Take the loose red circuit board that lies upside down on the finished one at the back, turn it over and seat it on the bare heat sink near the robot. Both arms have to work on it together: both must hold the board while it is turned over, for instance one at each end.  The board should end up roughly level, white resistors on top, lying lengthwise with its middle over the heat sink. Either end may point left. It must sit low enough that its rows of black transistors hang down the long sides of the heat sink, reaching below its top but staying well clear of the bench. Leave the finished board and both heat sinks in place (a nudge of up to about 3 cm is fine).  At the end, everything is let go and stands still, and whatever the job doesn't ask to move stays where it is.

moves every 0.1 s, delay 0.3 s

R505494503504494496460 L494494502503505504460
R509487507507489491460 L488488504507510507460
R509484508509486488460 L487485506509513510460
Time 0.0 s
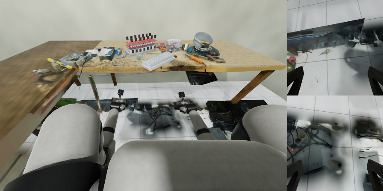C546 R582657382512569572598479504089e575601266 L447654384490566574598518497090e454601266

R503483509509485488463 L493486505508513511463
R495483509509485489480 L502487505508513510479
R494483509509485489493 L505486506508513510493
R492483509509485489500 L505486506508513510500
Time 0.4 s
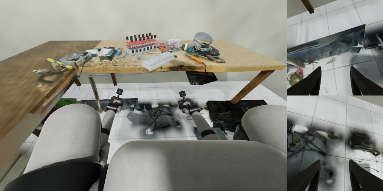C546 R584652386507558581593466516026e580599264 L444649387495557582594531485026e448599265

R492484508509485488500 L505486505508513510500
R491484507509485488500 L505487504508513510500
R491485505509485488500 L504486504508513511500
R489485504509485488500 L503486503508513510500
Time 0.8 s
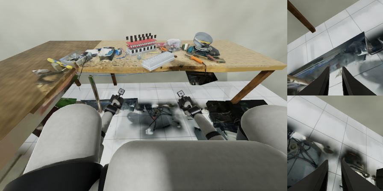C546 R580645389498546589582451528017e585597263 L447643389504546588585546473017e443597263

R488486503508486489500 L501487502508513510500
R487486502509486489500 L500488501508513510500
R487486501509485488500 L501489500508513510500
R486489500509485488500 L500489499508512510500
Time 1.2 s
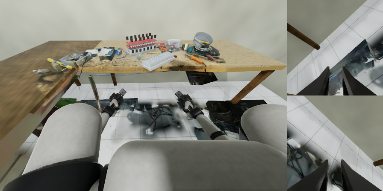C546 R575639390486536592568435535017e589594263 L448638390514537592571561465017e438594263

R487488500510486488500 L499489499508512511500
R486486501510487488500 L498488498509513511500
R485486500510486489500 L497486498509513510500
R485482501510486489500 L495483498509512510500
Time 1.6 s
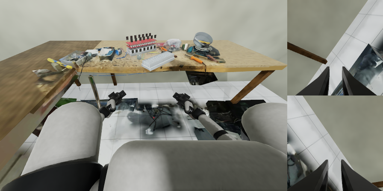C546 R568635390471527592549422538017e592592265 L449634390527530592554574460017e434591264

R485481500510486488500 L495479498509512510500
R484476500510486488500 L495475497510512510500
R484474500510486489500 L494472497510512510500
R485470500510485489500 L492468496510512510500
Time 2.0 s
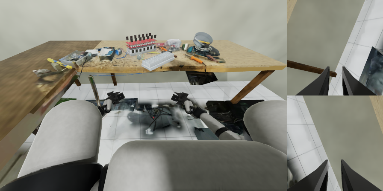C546 R561628389457520588529411535017e595588268 L450629388541524588535585460017e430587266

R483466500510485489500e506490507 L490465496510511510500
R484460501511486489500e507489507 L490460495510512510500
R484458501510486489500 L492458494509512510500
R485455501510485488500 L491452495510512510500
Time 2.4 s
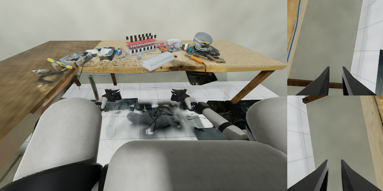C546 R554618388442517580509404527017e597584271 L448619386553520582516593467017e425580268

R486450503510485488500 L492446495510513510500
R486446505510486488500 L492442495510512509500
R487444506509487489500 L493438496510511509500
R488442507508489490500 L495438497508510507500
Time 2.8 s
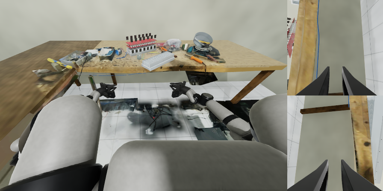C546 R548601389430514570493401513017e600577275 L445603383565520574497597476017e419572269

R490442509507491492500 L496439498507509506500
R491441511505493494500 L498439500505506505500
R492441514504494495500 L500439502504504504500
R493443517503497497500 L504441504503503502500
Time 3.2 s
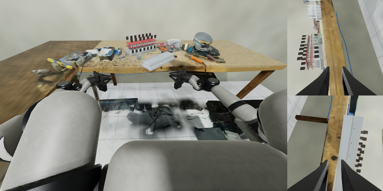C546 R542580391421517559479402500017e602567283 L443581381573521565483598488017e414560271

R492442518 L508441505502502500500
R491443518 L511444506
R491444519 L511443507
R485446520 L515444509
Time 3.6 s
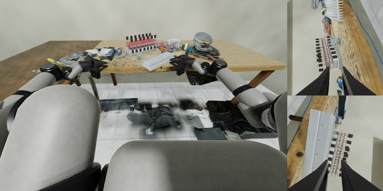C546 R540558397419518557476403496017e600556290 L444559383574521563480598492017e412549273

R480447520 L520446510
R485467511 L515467506
R492485503 L508484502
L503498501
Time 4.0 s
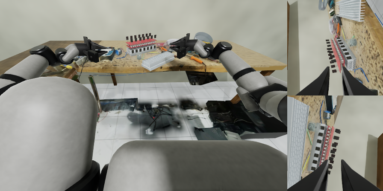C546 R536538405420518557475403496017e595547298 L448539386574522563479597491017e412540275

R502503501 L502501501
R502503500 L502501500
R502502500
hold
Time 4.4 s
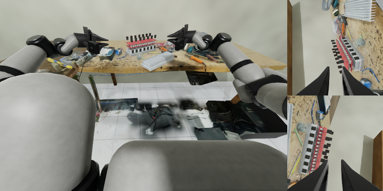C546 R533533406419517556476403494017e592543301 L450534387575521563478597494017e413538276

hold
hold
hold
hold
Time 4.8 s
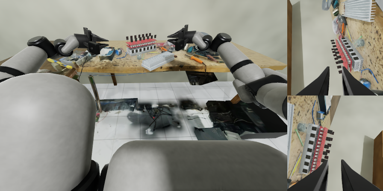C546 R533533406419517556476403495017e592544301 L450535387575521563479598493017e413538276

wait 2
B504497501
B508494503
B512492504
B515490505
B516489506
B516489506
B516488505
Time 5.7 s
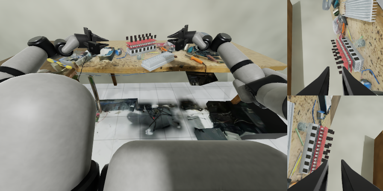C545 R536535407419518556475403495017e594545301 L453536388575520563479598493017e414540277

B516488505
B516488506
B516489506
B516489506
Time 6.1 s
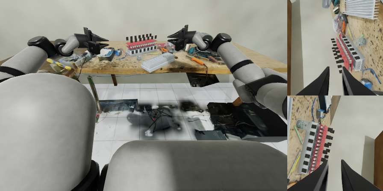C545 R540534410419518556475403495017e597544305 L457535392575520563479598493017e418538281

B516489506
B516489505
B516489505
B516489506
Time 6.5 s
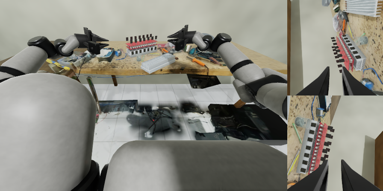C546 R537537405420518557475403495017e594547299 L454538388576520562479598493017e414541278

B517488506
B517488506
B517488506
B516488505
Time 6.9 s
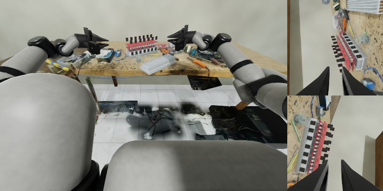C545 R536534402419518557475403495017e594544297 L453535384575520563479598493017e414538273

B516489505
B516489506
B516489506
B516489506
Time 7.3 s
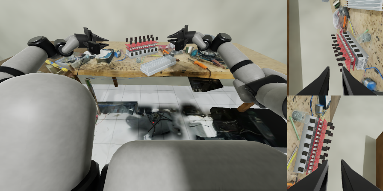C545 R539539406419518556475403495017e597549301 L456540387575520563479598493017e417543277

B516488506
B516488506
B516488506
B516489506
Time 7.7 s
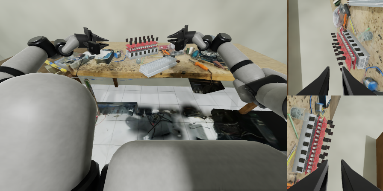C546 R536539408419518556475403495017e594549302 L453539389575520563479598493017e414543278

B517489505
B516489505
B516489506
B516488506
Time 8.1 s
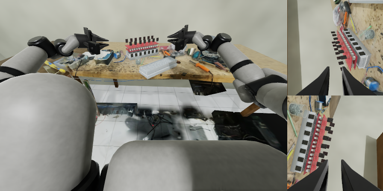C546 R539532407419518556475403495017e597542302 L456533388575520563479598493017e418536277

B516488506
B516488506
B517489506
B517489505
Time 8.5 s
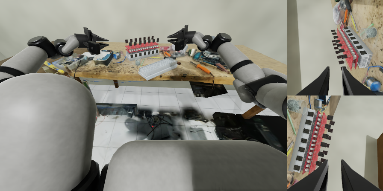C546 R536538407419518556475403495017e595548302 L454539388575520563479598493017e415543277

B517489505
B516488506
B516488506
B516488506
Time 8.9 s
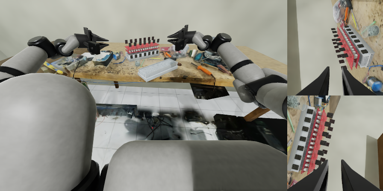C546 R536535404419518556475403495017e594545299 L453536385575520563479598493017e415540274

B516489506
B516489506
B516489505
B516489505
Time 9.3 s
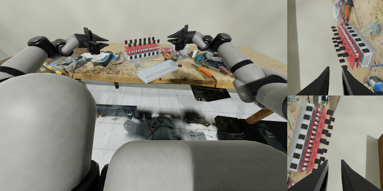C545 R535537406419518556475403495017e594546301 L452537387575520563479598493017e415541276

B516488506
B516488506
B516488506
B516488506
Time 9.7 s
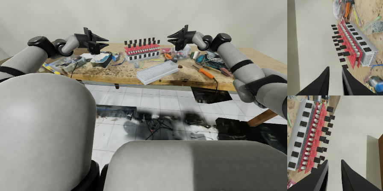C546 R536536405419518556475403495017e594546299 L453537386575520563479598493017e415540275

B516489506
B516489505
B516489505
B516489506
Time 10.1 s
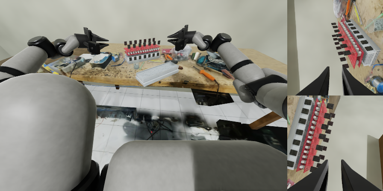C545 R539535408420518557475403495017e597545302 L456536390575520562479598493017e417540279

B516488506
B516488506
B517488506
B517488506
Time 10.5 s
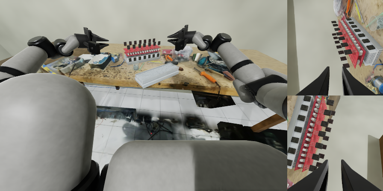C545 R537537407419518556475403495017e595547301 L454538388575520563479598493017e415542277

B517489506
B516489505
B516489505
B516488506
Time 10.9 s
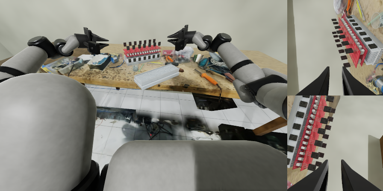C546 R534537406419518555476403495017e593547301 L452538387574520564479598493017e414541275

B516488506
B516488506
B516488506
B516488505
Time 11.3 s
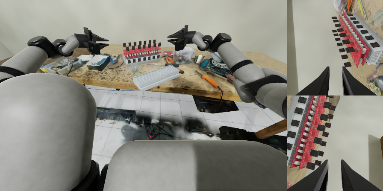C545 R536535408419518556475403495017e594545303 L453536389575520563479598493017e415540278

B516489505
B516489506
B516489506
B516488506
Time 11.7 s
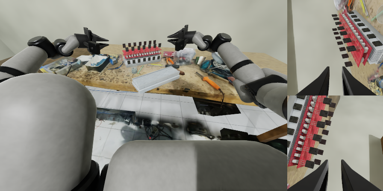C546 R538537407419518556475403495017e595547301 L455538388575520563479598493017e416541277

B516488506
B516488506
B516488506
B516488505
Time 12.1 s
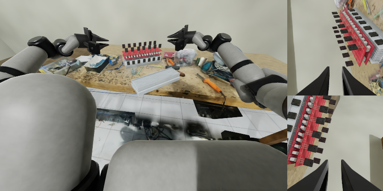C545 R535539407419518556475403495017e594549302 L452540388575520563479598493017e414544277

B516489505
B516489506
B516489506
B516488506
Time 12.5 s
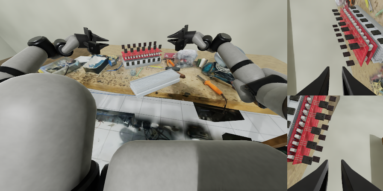C546 R536536407419518556475403495017e593546301 L453536388575520563479598493017e414540277

B516488506
B516488506
B516488505
B516488505
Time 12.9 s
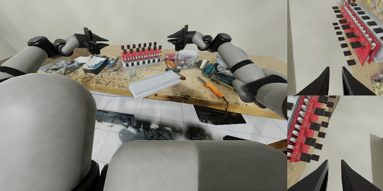C546 R537537406419518556475403495017e595547301 L454538387575520563479598493017e416542276

B516489506
B516489506
B516489506
B516488506
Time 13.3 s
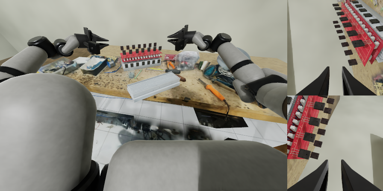C545 R538536410420518557475403495017e595546304 L455536392576520562479598493018e415540282

B516488506
B516488506
B516488505
B516488505
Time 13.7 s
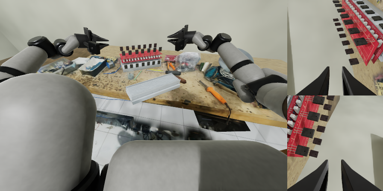C547 R535539404419518556475403495017e594549299 L453540385575520563479598493018e415543274

B516488505
B516488506
B516489506
B516489506
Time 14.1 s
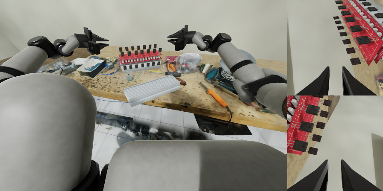C546 R536538405419518556475403495017e594548300 L453539387575520563479598493018e414542276

B516489506
B516488506
B516488506
B516488505
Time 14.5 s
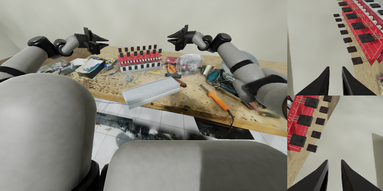C546 R539539405419518556475403495017e597549300 L456540387575520563479598493018e417544276

B516488505
B516488506
B516488506
B516488506
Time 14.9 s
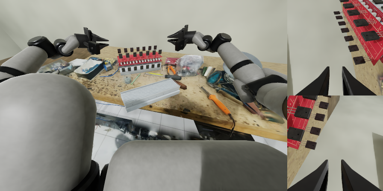C545 R537538408419518556475403495017e596547303 L454538389574520564479598493018e416542277

B512491504
B508494502
B505497501
hold
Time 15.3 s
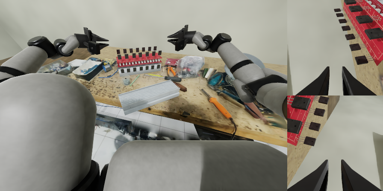C545 R532533406419518556475403495017e590543301 L449534387574520564479598493018e411538275

hold
hold
hold
R501515497500498499500 L501514497500501500500
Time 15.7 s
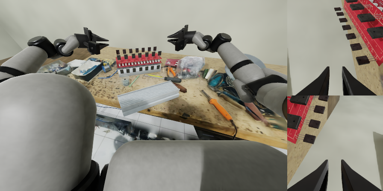C546 R537534403420518557475403495017e594545297 L454535385575520562479598493018e414540274

R502530494500496499500 L501529493500503500500
R503530495499496501500 L501531493
R503532495498496501500 L501531493500502501500
R501527493500495501500 L502527492501502500500
R501523494501496501500 L502525492
R501514497 L501518495
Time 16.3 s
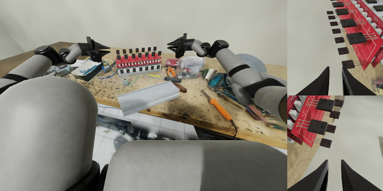C546 R538547401418521552473404496017e594548296 L454547382577521560480598492018e414544273

R499513498500498502500 L501514498500502501500
R499511499 L500512499
R499511500500498501500 L500511500
R499510499 L500509500
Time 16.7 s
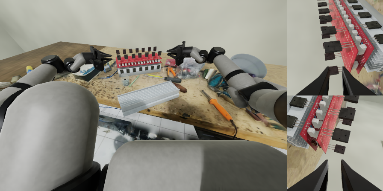C546 R539555399416521549473404494017e593551297 L455555380578521558480598493018e414548272

R499507499500498501500 L500510500
R499504499 L500508500500501500500
R499506500 L500507500
R498504499501498501500 L500507500
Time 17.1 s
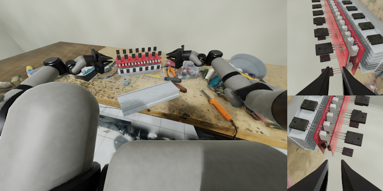C546 R539559399415521548473404494017e591552298 L455558380579521558479598494018e415550272

R498504499 L500507500501501500500
R499502500 L499505500
R498498500 L499502500
R499498500
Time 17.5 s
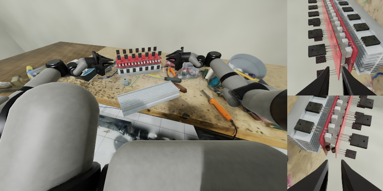C546 R539563399414521547473404494017e590552298 L455561380579521557479598494018e415551273

R499497499
R500497499
R500498500
R500497500
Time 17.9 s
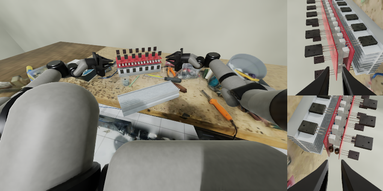C546 R539563399414521546473404494017e589553299 L455561380579520557479598494018e416552273

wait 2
R497499500 L501500501
R494498501 L502501503
R492498502 L503501503
R491497503 L504501503
R493497503 L504500502
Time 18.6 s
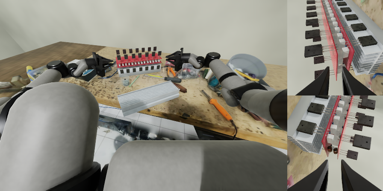C546 R538562399414520546474404493017e589553299 L455562380579520557479598494018e416553273

R493499504 L504499503
R494503504 L504500504
R493503505 L506500505
R494503505 L505502504
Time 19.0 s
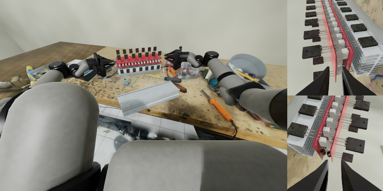C546 R536560399413518546476403492017e587552300 L456562381580519557480598495018e417554274

R494503505 L505502504
R493502504 L504501504
R493501504 L505501505
R496500504 L504500504
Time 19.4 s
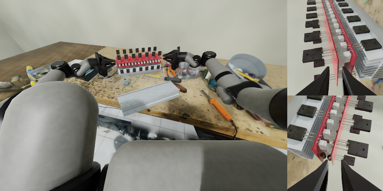C546 R533561401413520546475404493017e585552301 L458562382580519557480598495018e417554275

R495501505 L504501504
R494501505 L504501505
R495499504 L504501504
R497498503 L503501503
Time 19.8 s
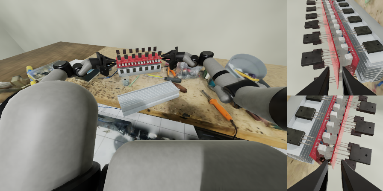C546 R531562402413520545474404493017e583551302 L459562383580519557480598495018e418555276

R499499503 L503500503
R499500503 L503500502
R500499502 L501501502
R501499502 L501501501
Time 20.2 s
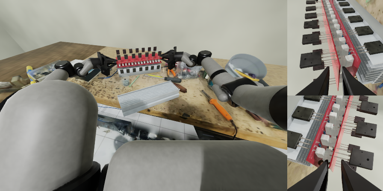C546 R529562402413520545474404493017e582551303 L461562384580519557480598495018e419555277

R501500502
R501499502
hold
hold
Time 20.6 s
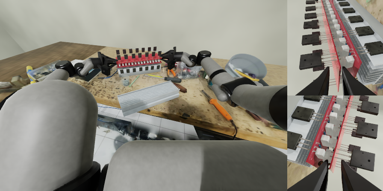C546 R529562402413520545474404493017e581551303 L461562384580519557480598495018e419555277

hold
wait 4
R500501500500500500482 L500501500500501500482
R500502500500500500482 L500502500500501500482
R500501500500500501494 L499501501500500499493
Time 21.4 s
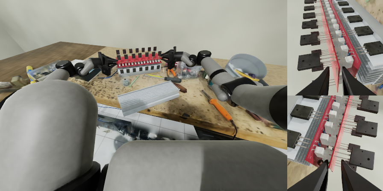C546 R529562403413520546474404493017e581551303 L461562384580520557479598495018e419555277

hold
R499498499
R499497499 L500498500
R500494499 L500494499
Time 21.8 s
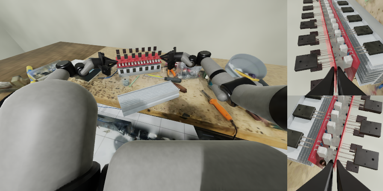C546 R529563403414520546474404494005e581551303 L461563385580520557479598494004e419555277

R499489498 L500490499
R499483494 L500486495
R501479491500500501496 L502481490
R502479486 L503481485500501500496
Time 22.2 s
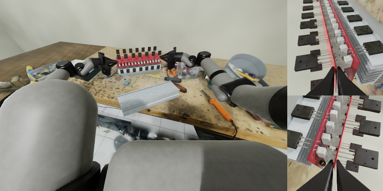C546 R529561403413519546476403494005e583551302 L461562385580520557480598494004e418554277

R503485482499499501496 L503485482
R502494487 L502493488
R501500494 L501500494
R499502498 L498501499
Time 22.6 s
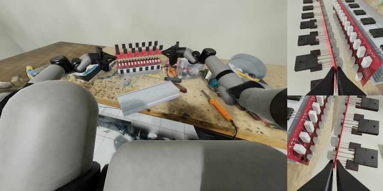C546 R530552399413517547478403494004e588552299 L462554381580519557481598495004e416550274

R498500498 L498500499
R498500498 L498500499
R498499498
R498499498
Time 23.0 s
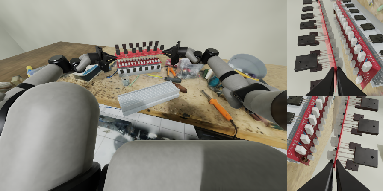C546 R531552398413517546478403495004e591553298 L463554379580519556480598495004e414549272

R499499498
hold
hold
hold
hold
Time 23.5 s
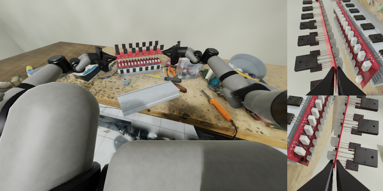C546 R530552398413517546478403494004e591553297 L462553379580519557480598495004e414548271

R500497497 L501497497
R501494493 L502494493500500499496
R504485481492501498496 L505485482492501497496
R507478471484502496496 L507477473484501495496
R509478470482501495496 L507475473482501495496
R510480476482501496497 L505476478483501494496
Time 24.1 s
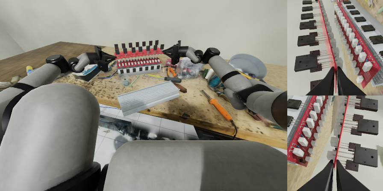C546 R530549394413519546479402499004e595550294 L462551376581519556483598491004e412544268

R507485480481501498497 L503481483483501493496
R507487481481501499497 L503484485483501493496
R507488482481501501497 L504484487484500492497
R506488482481501502497 L504485487485499492497
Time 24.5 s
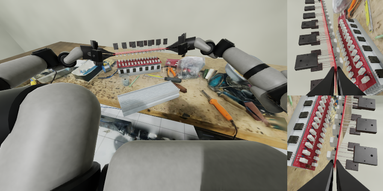C546 R533541383414534539475407526004e606541287 L465543366584525548492594466004e409529261

R505490483481501503497 L503487487484499492497
R505491484481501504497 L503488488484499493497
R505492484481500504498 L503489489484499493497
R505492484482500504498 L503490488484499493498
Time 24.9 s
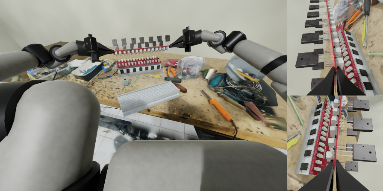C546 R535537376413540529479417552003e609533282 L466538360587526543503583444003e410520257

R504494485482500504498 L502491489484499494498
R504495485481499504498 L503492489484499495498
R505495485481498504498 L503493489483500496498
R504495485481497504498 L503495488482501497498
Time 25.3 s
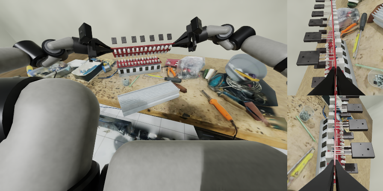C546 R536534369410540518485433573002e611528278 L467535356588527538511567427003e411513253

R504496486482497504498 L503496489483501497498
R504497487482497505498 L503498489483501497498
R504498488481497506498 L503499489482501497498
R504499489481498506498 L503499488482501497498
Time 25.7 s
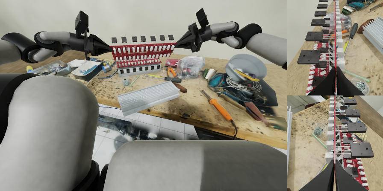C546 R537533363407537504485454587002e612526277 L468533352590531531514547413002e413508249

R505500490481498506498 L503500488483500497498
R505501490481498506498 L504501488483500497498
R505502491481498506498 L504502488483500497498
R504503491481498506498 L504503488483500497498
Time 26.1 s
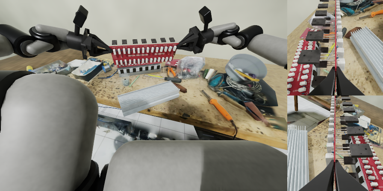C546 R538533358404528491485478596002e613526276 L468533347591534522515523404002e414505247

R504504492481498506498 L504503488483499496498
R504504493481499506498 L504504487482498496498
R504505493480499506498 L504504487482498496498
R504507493480498506498 L504505486482498496498
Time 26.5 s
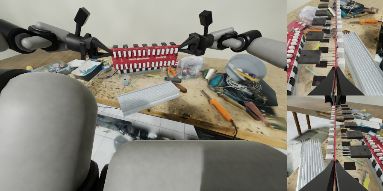C546 R539534355403517483483503599002e613526275 L469535343592535515517498401002e414503246

R504507495480499505498 L504506485482496496498
R503508495480500504498 L504506485482495496498
R502508496480501503498 L503506485482494496498
R503508497481502502498 L504507485482492496498
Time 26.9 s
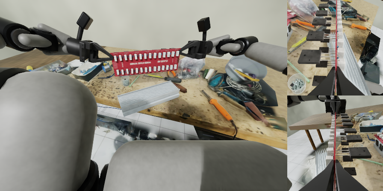C546 R539536352402504479481528594002e613527275 L471538337594534509520472406002e415501244

R503509499481503499498 L504508486482491497498
R502509499482503498498e502503499 L504508486482491497498
R502509500483504496498e502502498 L504508486483492497498
R502510499483504495498 L504508486483492497498
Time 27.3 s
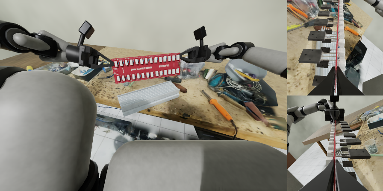C546 R540540349402496479480553582002e613527275 L472541331594532510527448419003e417498241

R501512498483504494498 L503509486482492498498
R501510498484503492498 L503510486482492498497
R501511498485502491498 L504511486481493497497
R502511499485502490498 L504511487482494497497
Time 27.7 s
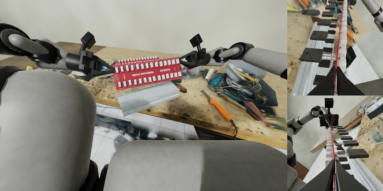C546 R539544348401497484487573567003e613527275 L473545325594532513533428439004e418496239

R501508501491502493497 L501507493489496498497
R501508500492501494497 L502507494490497498497
R501509499491501493497 L502508493488497497497
R501510499490500493497 L502508493488497497497
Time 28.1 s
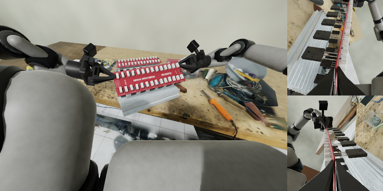C546 R539548346401505485496585552003e612525275 L474548321594532513534416458004e419495238

R501506501494500495497 L501505496492498498497e495509502
R501505501495500496497 L501505497493499498497e494511504
R502507501493501495497 L501505498492500497496
R502507500492501495497 L502506497492500497496
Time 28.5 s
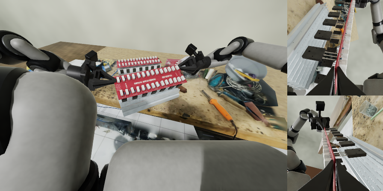C546 R539550345402510483502591541004e611524277 L475551318594531513533410473004e418497239

R502508501492501494497 L502506497491499496496
R503507501494501496497 L502505498493500497496
R502504502498501497497 L501502500497500498496
R502502503
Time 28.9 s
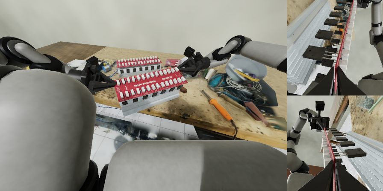C546 R539553344403514482507595531004e610524279 L475553316595529510530406483004e417499240

R502502503
R502502503
R502502503
R502502502
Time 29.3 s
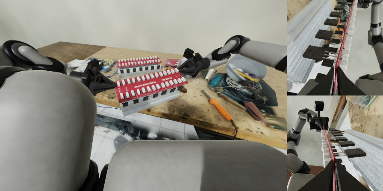C546 R539553344403515482509595530004e609524279 L475554316595528509529406485004e416500241

R502502502
R502502501
R501502501
hold
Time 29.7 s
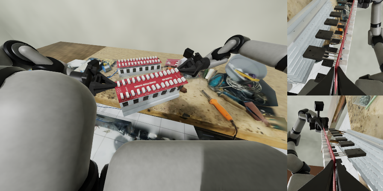C546 R539553344403515482509595530004e609524280 L475554316596528509529405485004e416500241

hold
R501503501500499500497 L501502499
R501506502 L501505498500499500496
R501508502499498500497 L502507498500498500496
R500506502 L502507498500498501496
R500504503500498501496 L500505499
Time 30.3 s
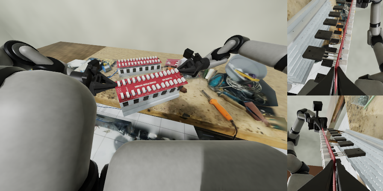C546 R539555344403516481510595530004e608524280 L475555316596527509529405486004e416500241

R499504501 L499506500
R500505500e498497501 L499508500
R499504499e498496499 L499509500
R499504500 L499509500
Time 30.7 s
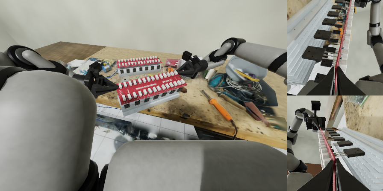C546 R540558345404517479510595530004e607526282 L476556316596527510529405487004e416500241

R498504501 L498509502
R499504501 L498508501
R498504502 L498508501
R498503503 L497508503
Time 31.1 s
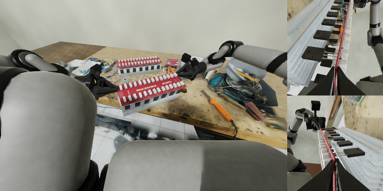C546 R540560345404517479510595529004e607526282 L476558316596527511528405487004e416501242

R497502504 L497507505500500500497
R497501505499500501496 L497505505499500500497
R497502505496500500496 L496505506497499499497
R497502505494500499496 L495505506494500499497
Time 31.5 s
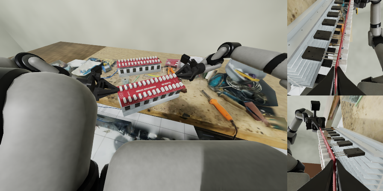C546 R540562346404517479511595529004e606527284 L476561316596527511528405488004e415503243

R496503505493500497496e487495512 L496508506493500498497
R496505505493499497496e485493512 L496509505492500498497
R498502503495499498496 L497508502494500498497
R497500502495499498496 L498506503495500498497
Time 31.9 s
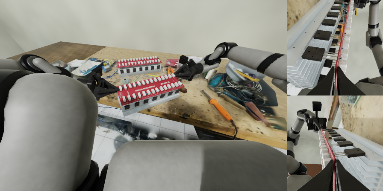C546 R538563349404517479512597522004e603527287 L475562319596525510525403493004e414506246

R497501502494500498496 L498506503494500498497
R498502503494500498496 L497506504495500499497
R498502502496500500496 L498507503496500499497
R498503501497500500496e491495505 L498508502497500499497
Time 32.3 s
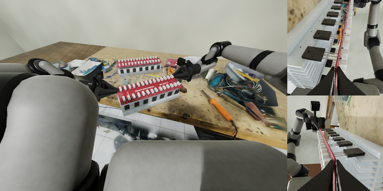C546 R538566350405521476518597514004e599526290 L474564320597521507521402503004e412511250

R497502500497500500496e491494504 L499508502
R498502501 L499509500
R498503500 L499509500
R499502499 L499507500
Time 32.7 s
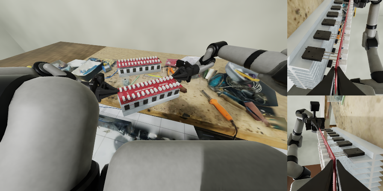C546 R538569350406522476521598508004e596526292 L474567320598519506519402508004e411514252

R499504499 L499507500
R498504499 L500509500e504500503
R498503499 L500508500e504499502
R498502499e497498501 L500503501
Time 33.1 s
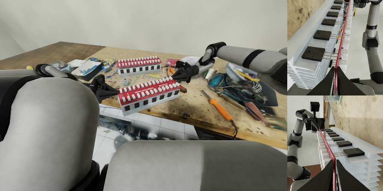C546 R538569350406522476521597508004e595525293 L474568320598519506518402508004e411515252

R499502499e497498501 L499502501502501503496
R498502499 L500502500
R498502499 L500503500
R498502499 L499504500
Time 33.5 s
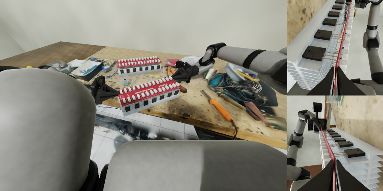C546 R538569350405521476520598508004e595525292 L474569320598519507518402509004e412515253

R498502499 L499503500
R499502499 L500503500
R499502499 L499503500
R499502499 L500503500
R499502499
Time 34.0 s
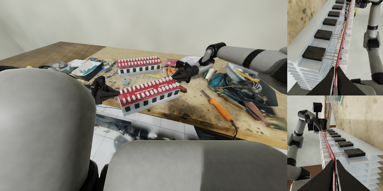C546 R538569351405521476519598508004e595525293 L474569320598519507518402509004e412515253

R499502499
R499502499
R500501500500499501517 L499501501500500500517
R502499501500499501517 L498500501500500500517
R502499501500500500514 L497500500500500500514
R502495502 L497497499
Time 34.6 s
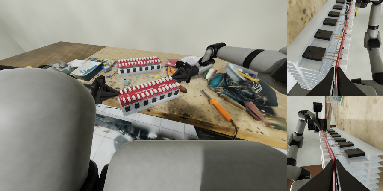C546 R538570351405521476519598509006e595525293 L474569320598519506519402508006e412515253

R508494505 L492495497
R514492507 L487493495
R517491509500505500500 L482492494499495499500
R516487509500509501500 L481489494499491499500
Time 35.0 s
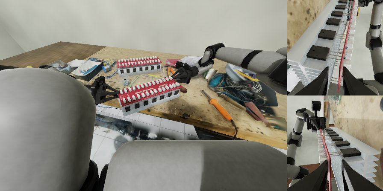C546 R539571351406521474519598509019e594525293 L473570320598520506520402507019e412514252

R514478509500512501500 L485480495500488499500
R514472507500513500500 L490471497501487498500
R510466505501512500500 L492464500502488500500
R506461502501511500500 L494464500501489500500
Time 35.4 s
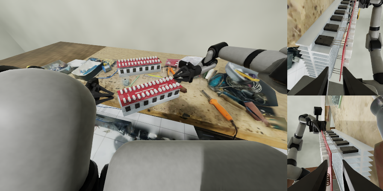C546 R544569354404520483520598506019e595523292 L467569317597521514519403512019e413509247

R504475501501506500500e500478489 L497476501501493499500
R503486502e498488495 L498489501501497499500
R502492502 L499496501
R499495500 L500496500
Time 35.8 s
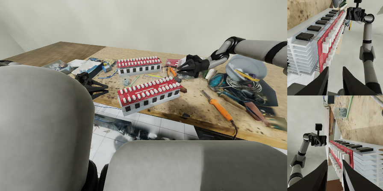C546 R546558355402522496522598503019e598517287 L465557317594521527518402512019e416502239

R500495500 L500496500
R500495500 L500496500
R500496500 L500497501
R500497500 L501498500
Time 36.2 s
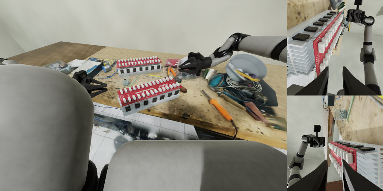C546 R547557355402522497522597504019e598515286 L465557317594521528518402512019e417501238

R500498500
hold
hold
hold
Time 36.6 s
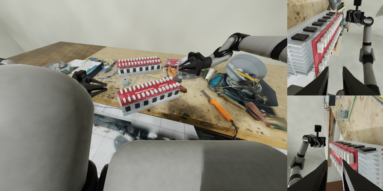C546 R547557355402521497521598504019e598515286 L465557317594520528518402512019e417501238

hold
hold
hold
hold
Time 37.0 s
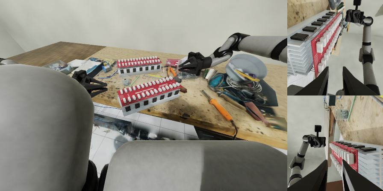C546 R547557355402521497521598504019e598515286 L465556317594520528517402512019e417501238

hold
hold
hold
hold
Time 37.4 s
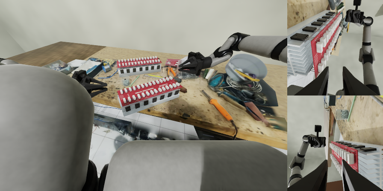C546 R547557355402521497521598504019e598515286 L465556317594520528517402512019e417501238

hold
hold
hold
hold
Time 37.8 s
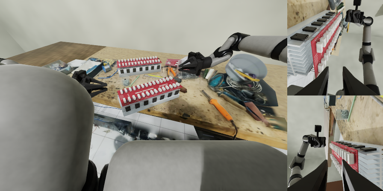C546 R547557355402521497521598504019e598515286 L465556317594520528517402512019e417501238

done
